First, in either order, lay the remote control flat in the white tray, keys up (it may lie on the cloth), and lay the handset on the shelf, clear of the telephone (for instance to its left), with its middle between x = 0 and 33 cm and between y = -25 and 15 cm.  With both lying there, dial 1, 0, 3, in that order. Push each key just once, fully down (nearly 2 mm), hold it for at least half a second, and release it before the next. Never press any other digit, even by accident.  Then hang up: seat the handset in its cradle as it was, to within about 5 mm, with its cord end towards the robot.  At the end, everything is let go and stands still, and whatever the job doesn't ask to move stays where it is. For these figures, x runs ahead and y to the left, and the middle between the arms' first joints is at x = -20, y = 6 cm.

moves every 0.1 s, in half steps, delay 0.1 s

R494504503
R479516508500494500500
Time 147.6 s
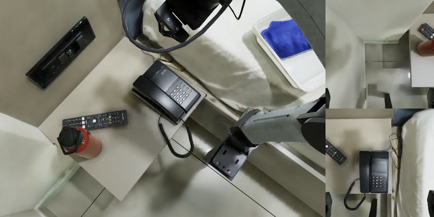C573 R507602329465590526560500580098 L423598220463587532564500577098

R454536514499486499500
R430564513496476496500
R408590509494470494500
R394610499494462494500
R385626482494458494500
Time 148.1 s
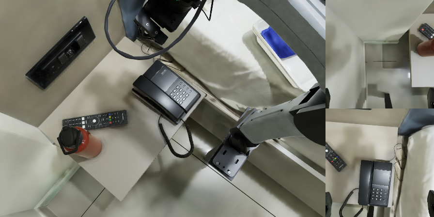C573 R491614334462590523548499587098 L423598220463587532564500577098

R383642463493454493500
R388654443493450493500
R399662426493450493500
R416664412493450493500
R435660400493450493500
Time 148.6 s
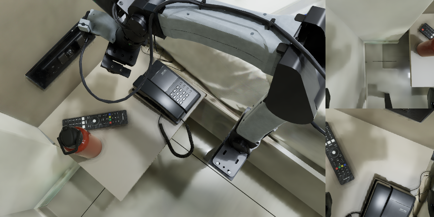C573 R466646325459590510518498598098 L423598220463587532564500577098

R453652395493452493500
R470638395493456493500
R486620401493460493500
R496600414494466494500
R504576432496472496500
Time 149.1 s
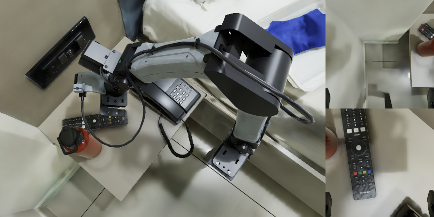C573 R458674305460592497488498599098 L423598220463587532564500577098

R507550452494480497500
R506528470494488497500
R504514482496494499500
R502510483496496499500
R504510484496496499500
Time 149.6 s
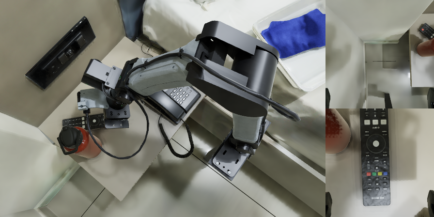C573 R458678301461592495483499599098 L423598220463587532564500577098

R504510487496496499500
R505510489496496499500
R504508490
R503506491
R500502494
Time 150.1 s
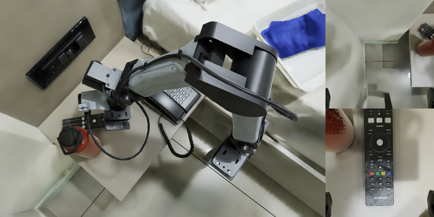C573 R459679300462592493482500598098 L423598220463587532564500577098

hold
hold
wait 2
R492508500499502501500
R486514500499502504500
R474528498499502507489
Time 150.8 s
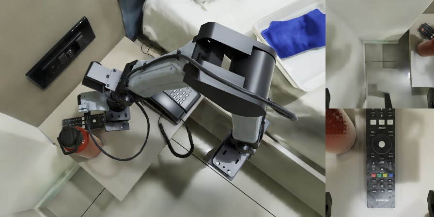C573 R458680300460591492481500598098 L423598220463587532564500577098

R467536494496502510489
R472548492495502509490
R480554492493504504495
R491538495494504500500
R497534494496504499500
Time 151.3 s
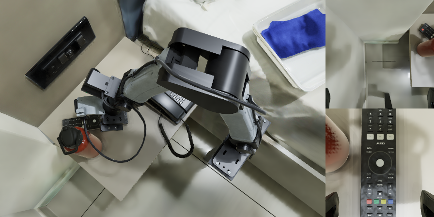C573 R452690299455589491480499598084 L423598220463587532564500577098

R496530499
R499534499497504500500
R504534498496506496500
R503526500497506497500
R499516501
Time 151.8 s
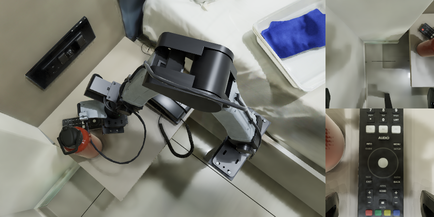C573 R451696299454588491480500598084 L423598220463587532564500577098

R499514501
R500516500
R503520500
R503520500
R503514500497504497493
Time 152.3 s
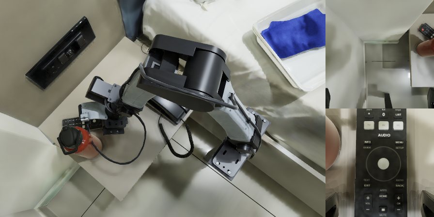C573 R451699299454588491480499598084 L423598220463587532564500577098

R501506501496504499493
hold
hold
R499498504
R499500504
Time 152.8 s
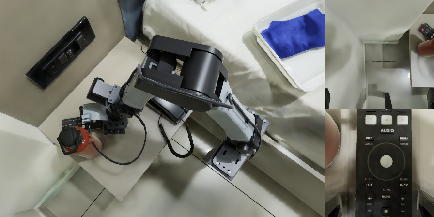C573 R451700298454588490480501598077 L423598220463587532564500577098

R499500504500504500486
R497500503500504500486
R497498503500504500493
hold
R497498503
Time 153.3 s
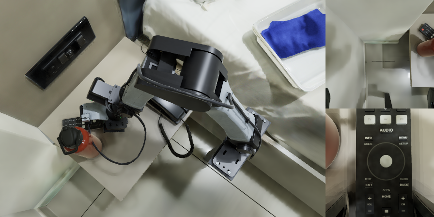C573 R451700298454588490481502598064 L423598220463587532564500577098

hold
R497498503501500501460
R499498504501500501460
R499500501501500501460
R499500501501500501460
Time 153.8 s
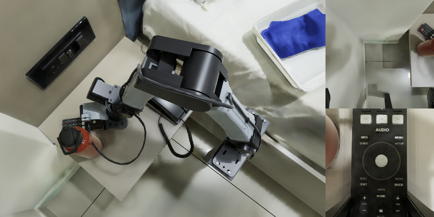C573 R451700298454588490482501598049 L423598220463587532564500577098

R499498501501500501460
hold
hold
hold
hold
hold
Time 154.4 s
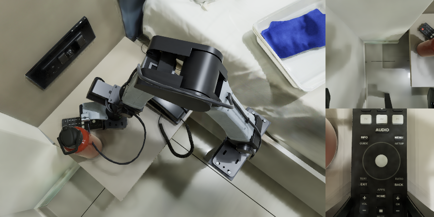C573 R451700299454588491482501598049 L423598220463587532564500577098

hold
R501480499
R501460499
R510426501500502500490
R510394504
R510374512503508508490
R513370518505512513490
R527380521503518508490
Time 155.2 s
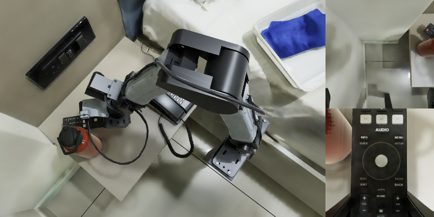C573 R456685298457590491483502599049 L423598220463587532564500577098

R537388522502520507490
R539388523502520507490
R540386522503520508490
R539386523503520508490
R540388522503520508490
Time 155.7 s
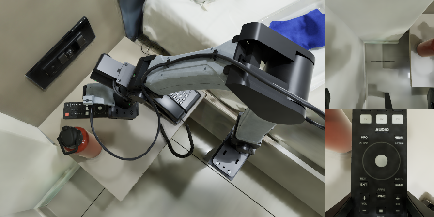C573 R466665300456590496494502600049 L423598220463587532564500577098

R539388523503520508490
R529382525504520510490
R523374528506520514490
R521370528507520515490
R526372528506520514490
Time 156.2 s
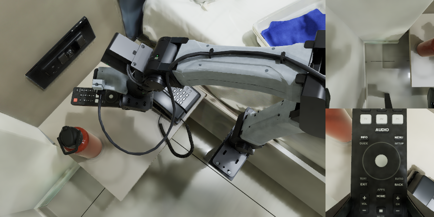C573 R476649303459591500506503600049 L423598220463587532564500577098

R528374526506520514490
R529374525506520514490
R532376525506520514490
R533374523507518513490
R536376523507518513490
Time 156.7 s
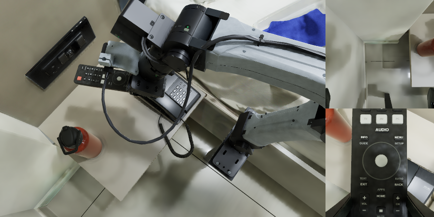C573 R485629306459591505517503599049 L423598220463587532564500577098

R529394519507516513490
R523412516507514513490
R514440511506510511490
R506458508506506508490
R506466506504504507490
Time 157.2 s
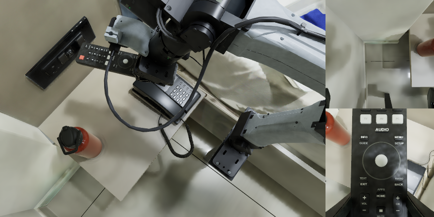C573 R488618308457590509523502597049 L423598220463587532564500577098

R504466504504504507490
R503468506504504507490
R503470506504504507490
R503476506504502507490
R504484501
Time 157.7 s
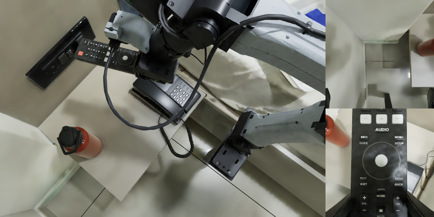C573 R489615308455589510524501597049 L423598220463587532564500577098

R503490500
R500496500
hold
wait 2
R504502507500504500490
R518506525499518499490
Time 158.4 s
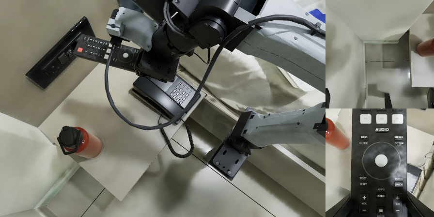C573 R489614309454588511525500597049 L423598220463587532564500577098

R537514549496540496490
R563524573494562494490
R590536588491584492490
R620548597490602490490
R643552597488618489490
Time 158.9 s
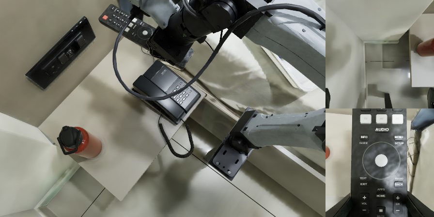C573 R505617327466590529568502573049 L423598220463587532564500577098

R664554589490630490490
R682554573493638493490
R695552550496642493490
R699548529500642494490
R694544505503638494490
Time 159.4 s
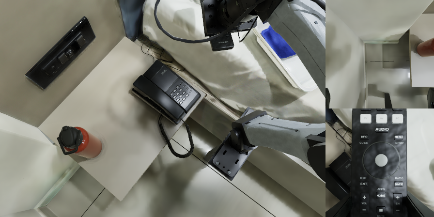C573 R543625340504591540599501489049 L423598220463587532564500577098

R683542484504632493490
R666536467505622491490
R645532458507610490490
R619528453507592490490
R591526457504572490490
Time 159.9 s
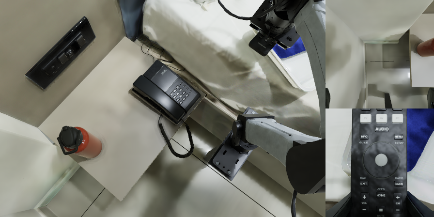C573 R572629335532590531569501427049 L423598220463587532564500577098

R559520467503550491490
R533518479500528492490
R518516487498514493490
R512516490496508493490
R510516490494506494490
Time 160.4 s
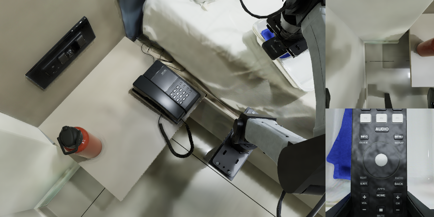C573 R578629332539588527553503415049 L423598220463587532564500577098

R508516491494504494490
R508518491494504494490
R507514493496502496490
R506508497
R503502500
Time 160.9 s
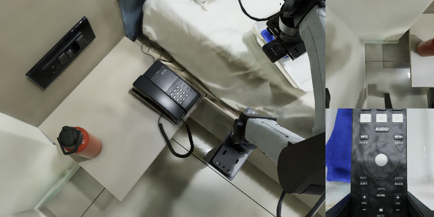C573 R579631331541588525552500414049 L423598220463587532564500577098

R501502499
hold
hold
hold
hold
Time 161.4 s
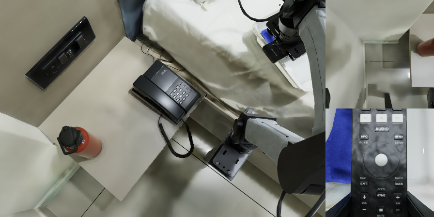C573 R580631331542588524551500414049 L423598220463587532564500577098

R513502510
R525506518500500500490
R543514530497500500490
R553522540493498502490
R545522537492494503490
R536530534493492504490
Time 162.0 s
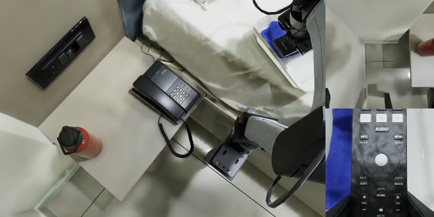C573 R591634337545587522546500411049 L423598220463587532564500577098

R531532537499492504490
R525534529496492504490
R509546514492492506490
R500548508494492506490
R496544507496492504490
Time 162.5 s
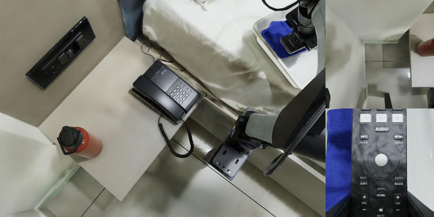C573 R596640341545586523546500411049 L423598220463587532564500577098

R496538504494492506490
R496532504494494506490
R493526504497494506490
R493526504497494506490
R493526504497494506490
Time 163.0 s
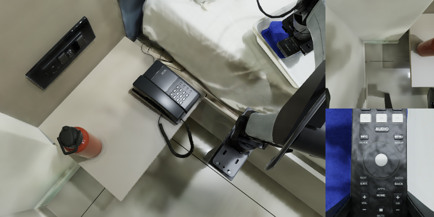C573 R597645341544587523547500412049 L423598220463587532564500577098

R494526506497496506490
R494526506497496506490
R493520504497496506490
R493514502496496504490
R493510504499496504490
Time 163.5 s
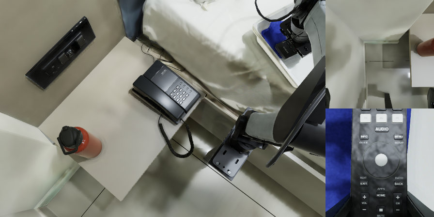C573 R597647341544587523547500412049 L423598220463587532564500577098

R493510504499496504490
R493510504496494504490
R494510503496494504490
R494508503499496504490
R494504503
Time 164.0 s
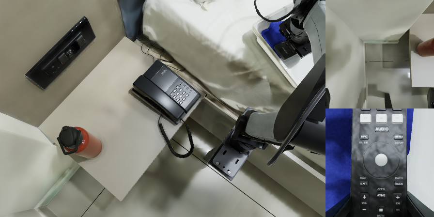C573 R596648342543588523548499412049 L423598220463587532564500577098

hold
hold
hold
R500500500500500500525
R500500500500500500525
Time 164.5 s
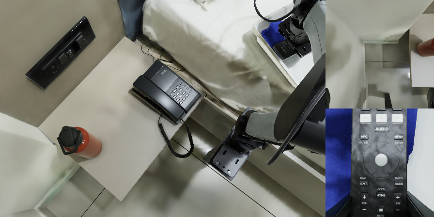C573 R596649342542588523549500413052 L423598220463587532564500577098

R500500500500500500521
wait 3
R500486500
R500472500
R496446502
R493418507
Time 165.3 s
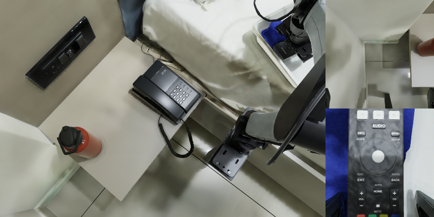C573 R595648340541589520549497413073 L423598220463587532564500577098

R483406512508500497500
R471406511510500496500
R458410507511502494500
R455410504514506494500
R455412504514508494500
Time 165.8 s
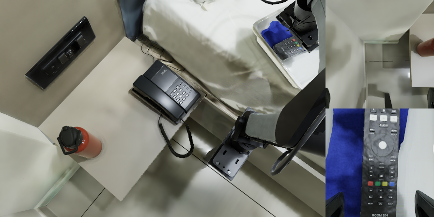C573 R587633339539590518552495415073 L423598220463587532564500577098

R456412503515510495500
R458414501515510495500
R458418501515510495500
R468432502514510497500
R477448503513510495500
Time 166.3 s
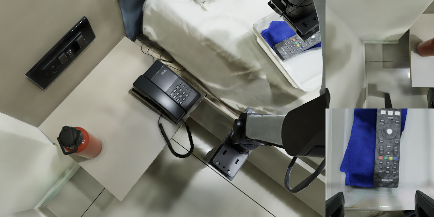C573 R578620339540589521552497415073 L423598220463587532564500577098

R490468504508510497500
R496478504508508497500
R500484503506506497500
R500484503506504497500
R500484503506504497500
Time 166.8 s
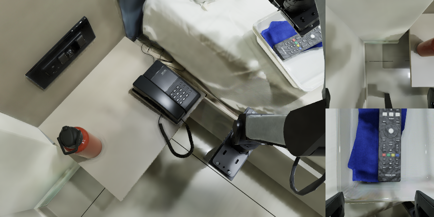C573 R577618339541589522550498413073 L423598220463587532564500577098

R500484503506504497500
R500488503
R501492501
hold
hold
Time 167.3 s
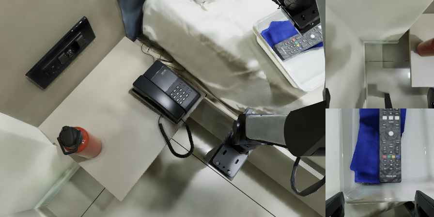C573 R577616339543587523548500412073 L423598220463587532564500577098

hold
hold
R492504506499494501500
R471518516494480503500
R439538533490460504500
R402562545485436507500
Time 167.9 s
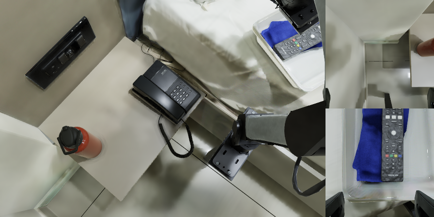C573 R573616342541587527554500416073 L423598220463587532564500577098

R367592539476414508500
R337612524469396506500
R313622502465382505500
R301628474465374502500
R300630443465368502500
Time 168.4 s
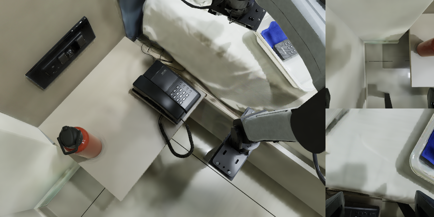C573 R538635350517592536595495468073 L423598220463587532564500577098

R312630413467366499500
R330624388470368499500
R357616372472374498500
R386602367474384498500
R416588376477400498500
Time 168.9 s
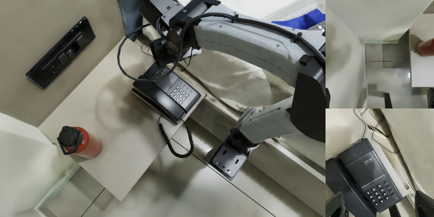C573 R502657331490596526587496550073 L423598220463587532564500577098

R443570394483420498500
R470550424486444498500
R490532452489466497500
R501522473492482500500
R505520480492488500500
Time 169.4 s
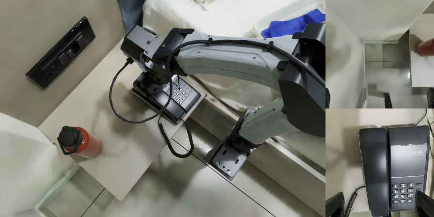C573 R494664319484597517566498575073 L423598220463587532564500577098

R507518481492490500500
R505518483492492500500
R505518483492492500500
R505512486494494500500
R503508491
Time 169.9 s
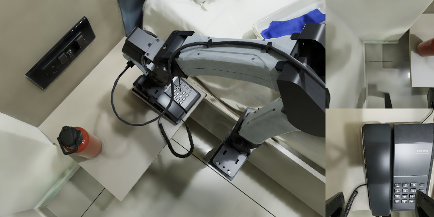C573 R494666317484598514563500578073 L423598220463587532564500577098

R501502496
hold
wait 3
R499508504499502499500
R496518507497502497500
R490538510494500492500
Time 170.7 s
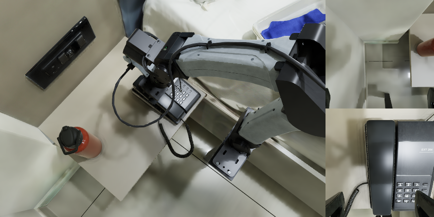C573 R494667317483598513562501578073 L423598220463587532564500577098

R488554513490500488500
R485560516488500486500
R479550522491500489500
R479528522
R482522519499502501495
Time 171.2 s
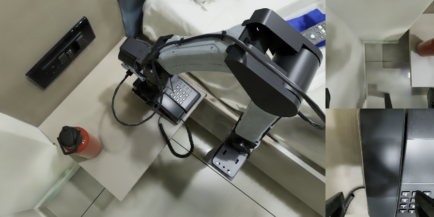C573 R494680317494600505561500579073 L423598220463587532564500577098

R483520517502502504495
R488524513
R495524509
R502524504
R506522503
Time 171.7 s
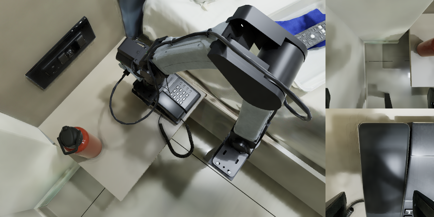C573 R490683320491599506562501579068 L423598220463587532564500577098

R507522501
R507524501
R507526501
R508520500
R507514501
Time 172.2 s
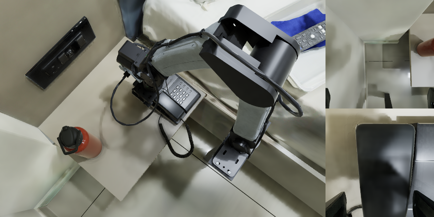C573 R491686319491599506562501579068 L423598220463587532564500577098

R506510503
R506508503
R506508503
R506508503
R504506501
R501504501
hold
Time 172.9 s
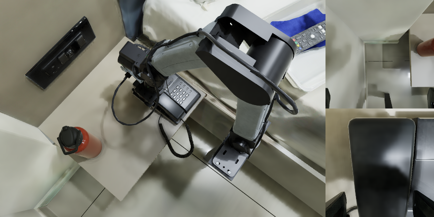C573 R491688320492600505562501578068 L423598220463587532564500577098

hold
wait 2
R500498503500500500493
R502498504500500500493
R502498504500500500460
R500498503500500500460
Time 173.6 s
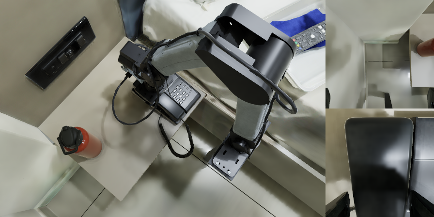C573 R492688320493600505562500578045 L423598220463587532564500577098

R499498501500500500460
R499498501500498500460
R499498501500500500460
R499484501
R499468501
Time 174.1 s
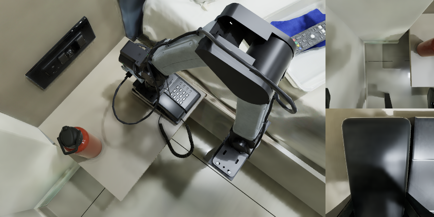C573 R492688320493600505562501578045 L423598220463587532564500577098

R490446496
R479428493503502506490
R457432481506506508490
R438444469509510511490
R435466452506514508490
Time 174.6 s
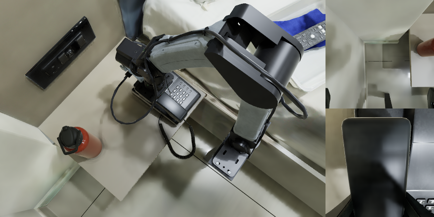C573 R490681314497600502562501579045 L423598220463587532564500577098

R439476448504520507490
R439482448503524506490
R441490444503524503490
R443498441501526499490
R445500439501526499490
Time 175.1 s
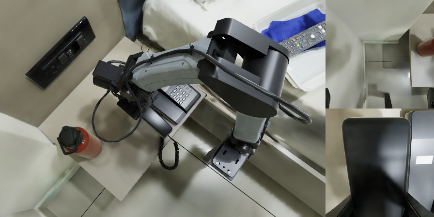C573 R480680302496600501566502575045 L423598220463587532564500577098

R442504442503528500490
R443508443503528500490
R459506461503524500490
R473518477503520503490
R478524488504516504490
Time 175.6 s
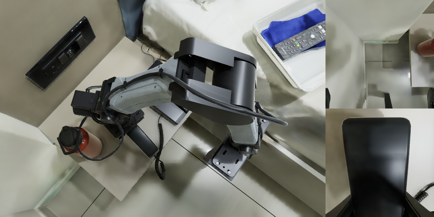C573 R472684292499600500573500568045 L423598220463587532564500577098

R480528489504510504490
R487528488504508501490
R490522490504506501490
R493514493504506501490
R496512496504506501490
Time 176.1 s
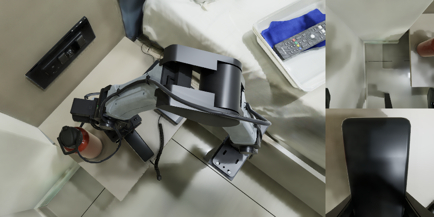C573 R470690290498600500575501566045 L423598220463587532564500577098

R497514497504504501490
R500518497
R503520497
R506518497
R506514497
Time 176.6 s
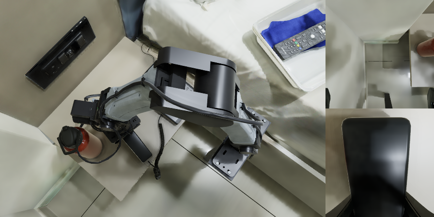C573 R469692290497600500576502565045 L423598220463587531564500577098

R506508497
R506504497
R506504497
R506504497
R504502498
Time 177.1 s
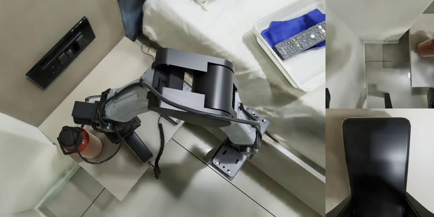C573 R469693290497600501576501565045 L423598220463587531564500577098

hold
hold
hold
hold
hold
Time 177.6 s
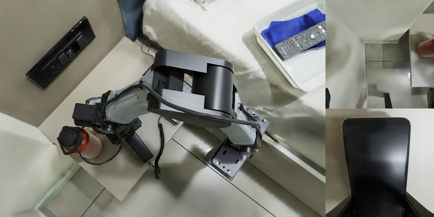C573 R470693290498600502577500564045 L423598220463587531564500577098

R500498500500500500523
R499498499500500500523
R499498499500500500520
hold
hold
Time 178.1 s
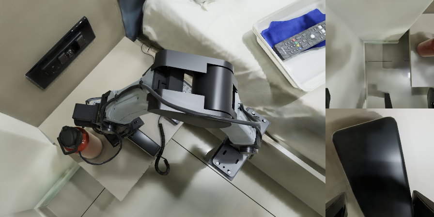C573 R470693290498600503577500564067 L423598220463587531564500577098

hold
R500478500
R499458499
R504432510499498501496
R499410521497496509500
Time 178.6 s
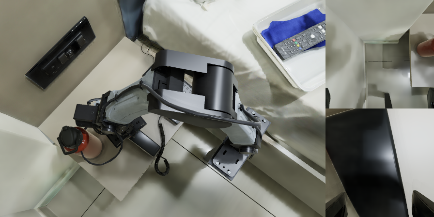C573 R474692289504600502577496564065 L423598220463587531564500577098

R510420539497492511485
R528446554495488509487
R538472547494488503493
R558490541491484497487
R562492542490482496488
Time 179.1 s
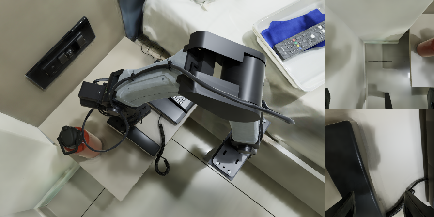C573 R479683298502600501575498566044 L423598220463587532564500577098

R549488536492484500494
R549486538492482500489
R556488540492480500489
R546488533494484500495
R550490534493484499489
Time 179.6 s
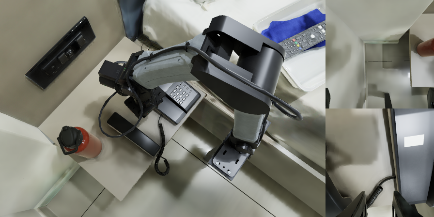C573 R492683307506600496571498570026 L423598220463587531564500577098

R555490538493482499489
R545490531493486502494
R545490531493484502491
R545490531493482502491
R543490530494484500500
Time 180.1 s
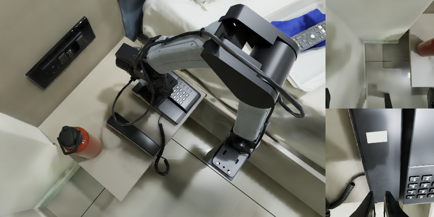C573 R500682314509599494568499573008 L423598220463587531564500577098

R536500523494484500492
R529506519496486502492
R529510516496488502500
R524512512496490502500
R519510509497492500500
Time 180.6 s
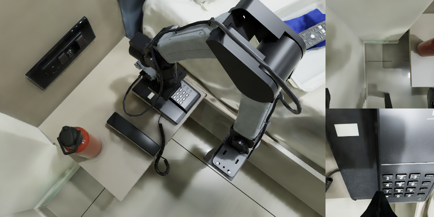C573 R506684318510599492564500576000 L423598220463587531564500577098

R513514504497494500500
R511518503497494500500
R511522500
R514526500494496497500
R513524498494498497500
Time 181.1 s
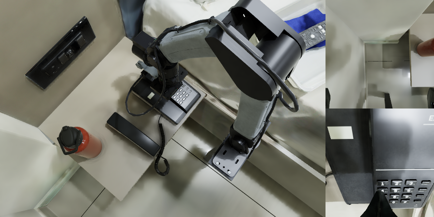C573 R506686319509599492563501578000 L423598220463587531564500577098

R513518498
R511512497
R510508498
R511508497
R511508497
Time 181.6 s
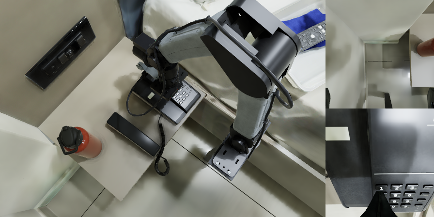C573 R507687319509599492563501578000 L423598220463587531564500577098

R508506497
R503504497
hold
hold
hold
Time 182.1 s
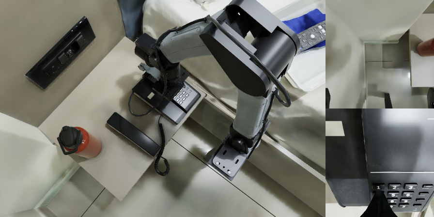C573 R508688319510599491562501578000 L423598220463587531564500577098

hold
R500506497
R500512497499500499500
R503516494496500496500
R503516494
R500512497497500497500
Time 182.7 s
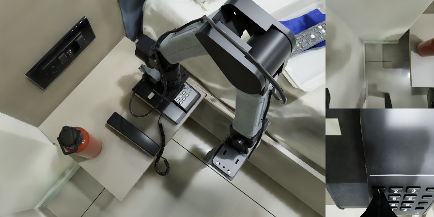C573 R509690318512599489562501578000 L423598220463587531564500577098

R499510499
R499510499
R499508499
R499508499
R499510499
R499510499
R499508499
R499510499
R499510499
R499508499
R499508499
R499510499
R499510499
R499488499501502501500
R499468499504502504500
R517470494
R528474491504502504500
R534484493504502504500
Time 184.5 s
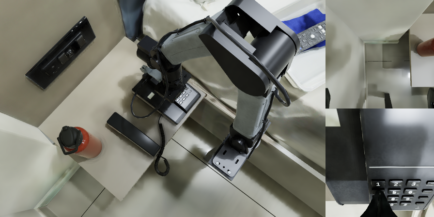C573 R512688317511599489563501578000 L423598220463587531564500577098

R530488495
R524488498504498504500
R514486502506498506500
R506492506506498506500
R502498507506498506500
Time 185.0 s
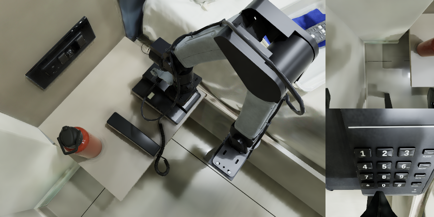C573 R518689314512599488563502577000 L423598220463587531564500577098

R502502507506498506500
R504502504506498503500
R503500503
R500498506
R499494507
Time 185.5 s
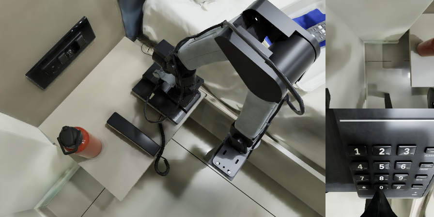C573 R519691314511599489563502578000 L423598220463587531564500577098

R497494506
R497494506
R497494506
R497494506
R497494506
R497494506
R497494506
R499494504
R499496504
hold
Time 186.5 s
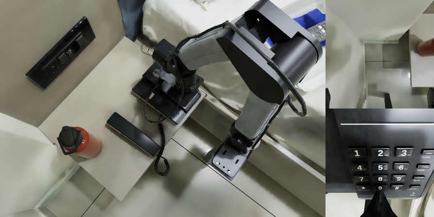C573 R519690315510599490562501578000 L423598220463587531564500577098

hold
hold
R501506499
R501512499499502499500
R504516496494500497500
R508522491493500496500
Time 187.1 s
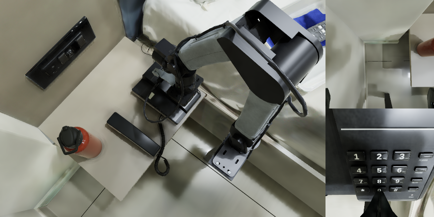C573 R518690316509599491563501578000 L423598220463587531564500577098

R508520491494500494500
R507516490494500494500
R507514490494500494500
R507514490494500494500
R507512490494500494500
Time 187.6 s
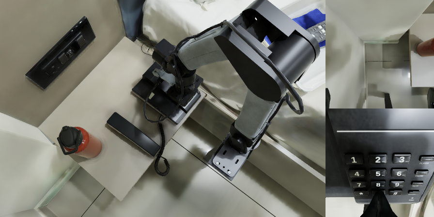C573 R519691316510599491562501578000 L423598220463587531564500577098

R505512491496500496500
R504510493
R504510493
R504510493
R504510493
R506510494
R504510493
R504510493
R504488493497500500500
R504468493499500501500
R492466514
R474470539504500507500
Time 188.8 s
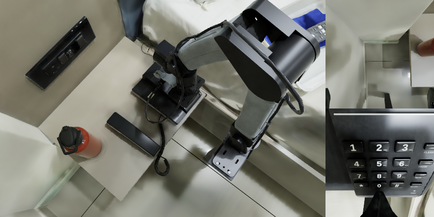C573 R520689315512599489563502578000 L423598220463587531564500577098

R465480552506500508500
R470486546
R481494532
R484494526
R485494524
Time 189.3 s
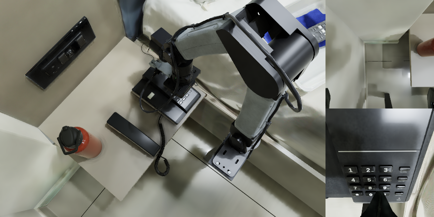C573 R516687322509599491563501578000 L423598220463587531564500577098

R488494519
R489500517
R489506517
R488508519
R489506517
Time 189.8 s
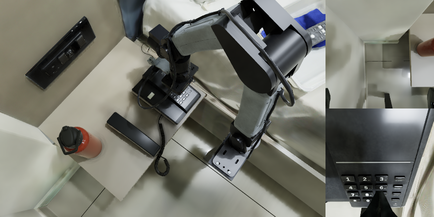C573 R515688323510599490562502578000 L423598220463587531564500577098

R489502514
R489498514
R489498514
R489498514
R490498513
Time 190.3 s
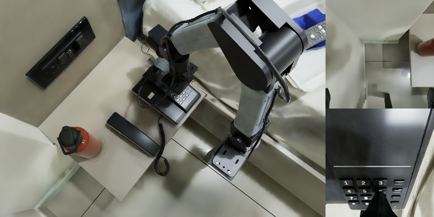C573 R514688324510599490562502578000 L423598220463587531564500577098

R492498509
R496498504
hold
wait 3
R500506500499500499500
R500512497
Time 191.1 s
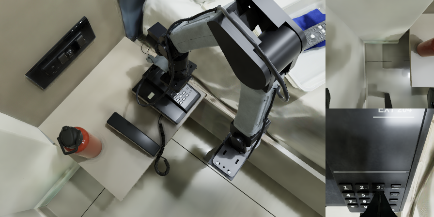C573 R514688325509599490562502578000 L423598220463587531564500577098

R501518496497500497500
R503518494496500496500
R504514493
R503510494
R503510494
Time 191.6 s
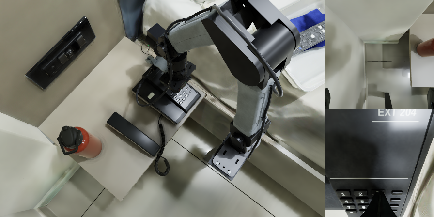C573 R514690326510599489562502578000 L423598220463587531564500577098

R503510494
R503510494
R503510494
R503510494
R503510494
R503510494
R503510494
R503510494
R503510494
R503510494
R503510494
R503492494
R503474494
R497446494
R491424495
R464426483510500510514
R440440470516500515511
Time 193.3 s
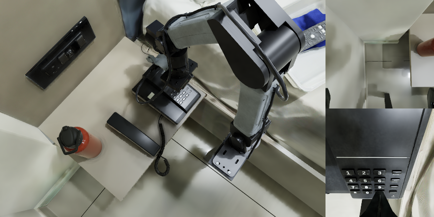C573 R514682324512598487562502578004 L423598220463587531564500577098

R450462463512500511508
R451474453507504510511
R448476445509506511511
R451478448506506511506
R449478443507508513512
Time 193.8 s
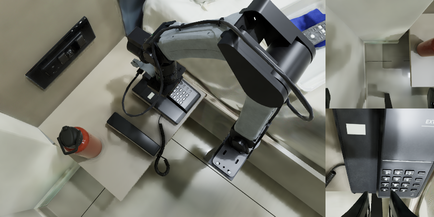C573 R501677316507600495558500582023 L423598220463587531564500577098

R447480439507508513512
R453480445506508511506
R453478445506510511512
R448476445507510513512
R445474450509508514506
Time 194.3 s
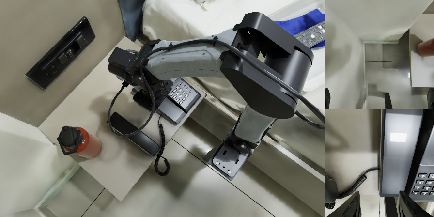C573 R492676305502600498557500582045 L423598220463587531564500577098

R438470452509508517514
R438470455512508517514
R441472455510508515506
R458478469509508511500
R467482477509510508512
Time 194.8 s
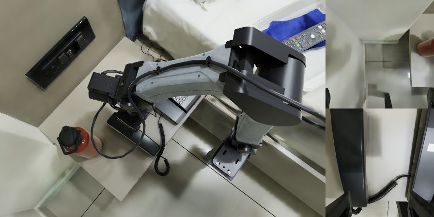C573 R480672295493600502557502582059 L423598220463587531564500577098

R471486478507508507512
R471488478507506507506
R477492481506506506500
R481494485506506503500
R483496486506506503500
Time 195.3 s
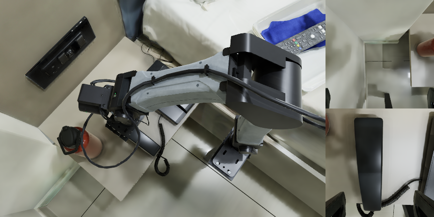C573 R475670292490599505558502582070 L423598220463587531564500577098

R484496488506504503500
R485494486506504503500
R484494485504504504500
R487494488503504503500
R493496493
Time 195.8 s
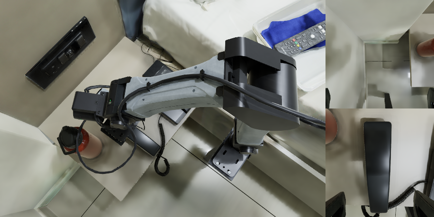C573 R473670289488599507558501582070 L423598220463587531564500577098

R496498496
R498498496
R497498497
R497498497
hold
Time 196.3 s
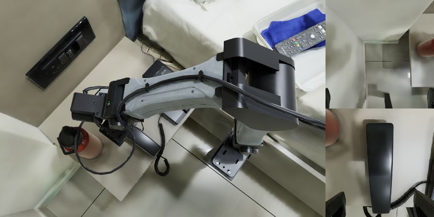C573 R472670289488599507558501581070 L423598220463587531564500577098

hold
hold
hold
hold
R500516500498498496500
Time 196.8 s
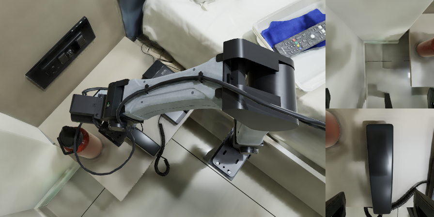C573 R472670289488599508559501581070 L423598220463587531564500577098

R497534503496498493500
R497562506491498489500
R493572507490498488500
R494558506488496489500
R497548506490496493500
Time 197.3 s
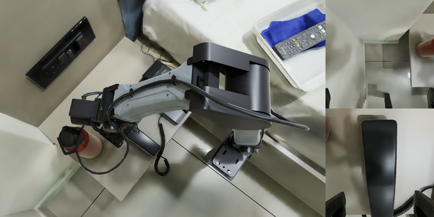C573 R472681290497600506559497580070 L423598220463587531564500577098

R494538503492496500500
R496538502492496500500
R504536501493496499500
R510534501493496496500
R513526501493498496500
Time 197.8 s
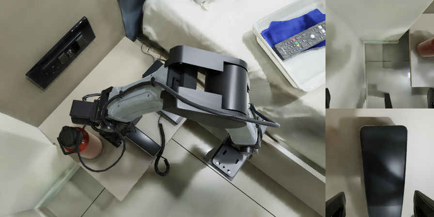C573 R469688290495600504559499581070 L423598220463587531564500577098

R514524500494498494500
R513524501494498497500
R511526500494498497500
R514526500494498497500
R520526499496498496500
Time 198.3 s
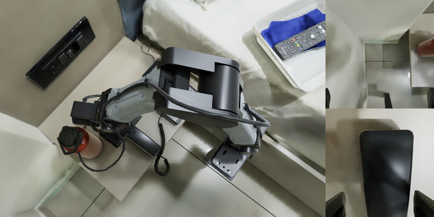C573 R468691290495600504559500581070 L423598220463587531564500577098

R520520499496498496491
R524516498494498494491
R524514498494498494495
R523514499494498494500
R523514499494498494500
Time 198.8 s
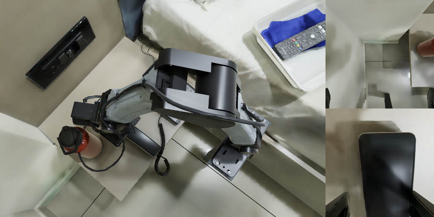C573 R469692290496600503559500581062 L423598220463587531564500577098

R517510500496498496500
R510506498497498497495
R504504498499498499495
hold
hold
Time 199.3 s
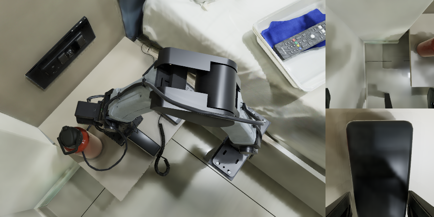C573 R471693290498600502558500581058 L423598220463587531564500577098

hold
hold
R500500500500500500460
R500500500500500500460
R500500500500500500460
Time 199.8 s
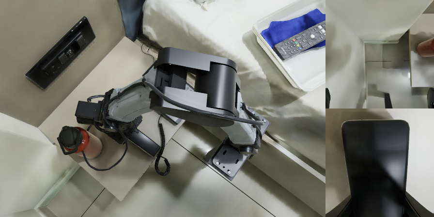C573 R471693290498600501558500581045 L423598220463587531564500577098

R500500500500500500460
R500500500500500500460
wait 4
R500480500
R500462500
R504434510
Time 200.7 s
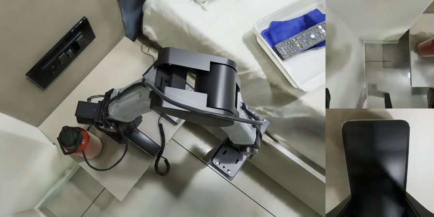C573 R472693290499600501558499582045 L423598220463587531564500577098

R505408521
R500410547505502515490
R500424564506502522490
R513444565506502517490
R533462564504500510490
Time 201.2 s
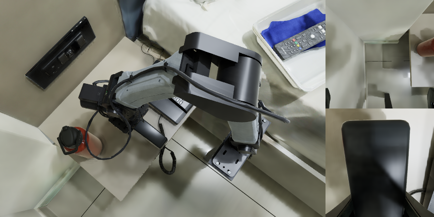C573 R478683299500600501561499579045 L423598220463587531564500577098

R534466566506498511490
R530466564505498513490
R527464564506496514490
R526466560507496513490
R524468556506496511490
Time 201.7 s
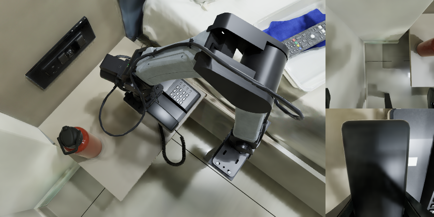C573 R488682312498600502564499577045 L423598220463587531564500577098

R511470538506494511490
R504482528506494511490
R501492523504494510490
R502496521503496508490
R502496518504496507490
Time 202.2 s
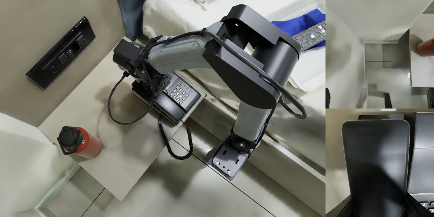C573 R492683319496600504564500577045 L423598220463587531564500577098

R499496513503496506490
R499500507
R494502506
R496508502
R497512500
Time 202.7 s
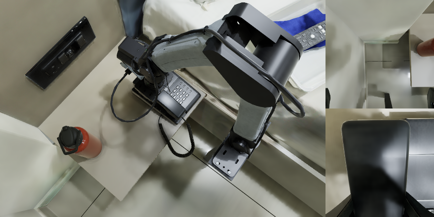C573 R492684321494600505563500578045 L423598220463587531564500577098

R499508499
hold
R496496502
R494496503
R496496502
R496496502
R496496502
R497496503
R497496503
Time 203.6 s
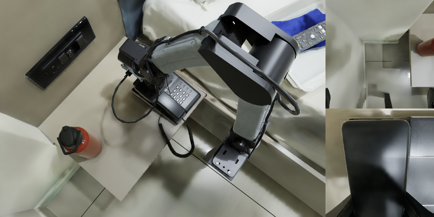C573 R492686320494600505562500578045 L423598220463587531564500577098

R497496503
R497496503
R497496503
R497496503
R496496502
R496496502
R496496502
R496496502
R496496502
R496496502
R496496502
R496496502
R497496503
R496496502
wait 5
R501504499
R503510500499500499490
R504514498
R503514497
R506514497
R507514496
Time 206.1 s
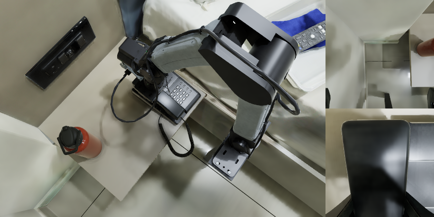C573 R491686321493600505562500578045 L423598220463587531564500577098

R507514496
R507514496
R507514496
R508514494
R508514494497500494490
R510514493497500494490
R507510496
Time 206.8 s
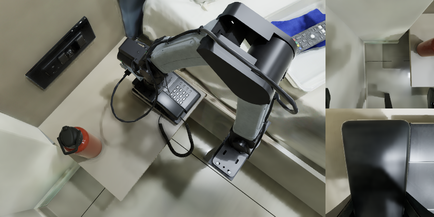C573 R492687321494600505562500578045 L423598220463587531564500577098

R506504497
R504502498
R504502498
R504502498
R503502497
R504502498
R504502498
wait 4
R501500499500500500525
R500500500500500500525
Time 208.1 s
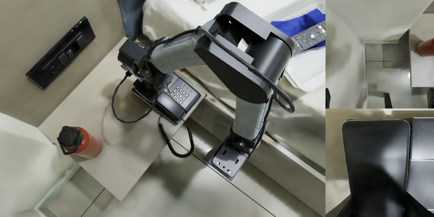C573 R492687320494600504562500578058 L423598220463587531564500577098

R500500500500500500521
hold
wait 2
R500486500
R500474500
R496448502
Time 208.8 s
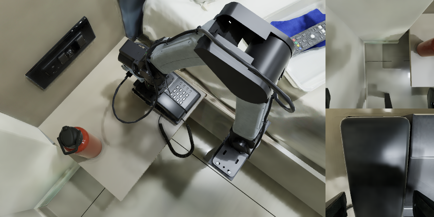C573 R494688319497600502562500578068 L423598220463587531564500577098

R486422509506500508500
R475404515513500521500
R471400516521500528500
R480406509519500526500
R494414500518502522500
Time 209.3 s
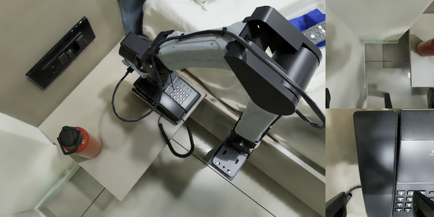C573 R494673319490599507562501578068 L423598220463587531564500577098

R501436496513502515500
R501452496510502512500
R500472500509502508500
R500482500506504506500
R500488500504504504500
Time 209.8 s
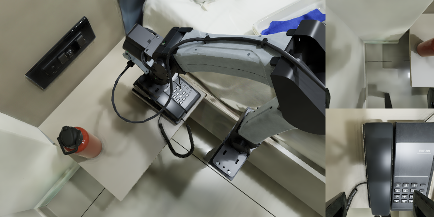C573 R494666318484598511562501579068 L423598220463587531564500577098

R499486501504504504500
R497486503504502504500
R497486503504502504500
R497488503
R499494501
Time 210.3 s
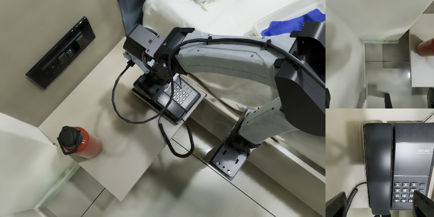C573 R494665318483598512562501578068 L423598220463587531564500577097

hold
hold
hold
hold
hold
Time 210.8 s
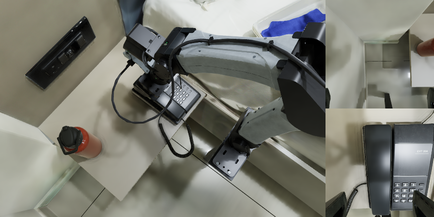C573 R494664318483598513563501578068 L423598220463587531564500577097

hold
hold
hold
hold
hold
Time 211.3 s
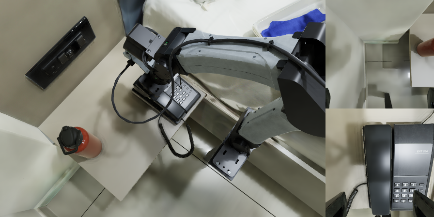C573 R494664318483598513563501578068 L423598220463587531564500577097

hold
hold
hold
hold
hold
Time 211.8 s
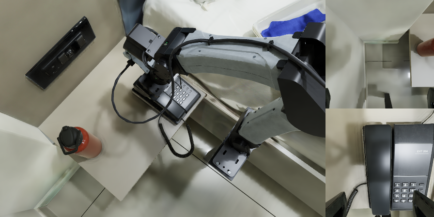C573 R494664318483598513563501578068 L423598220463587531564500577097

done
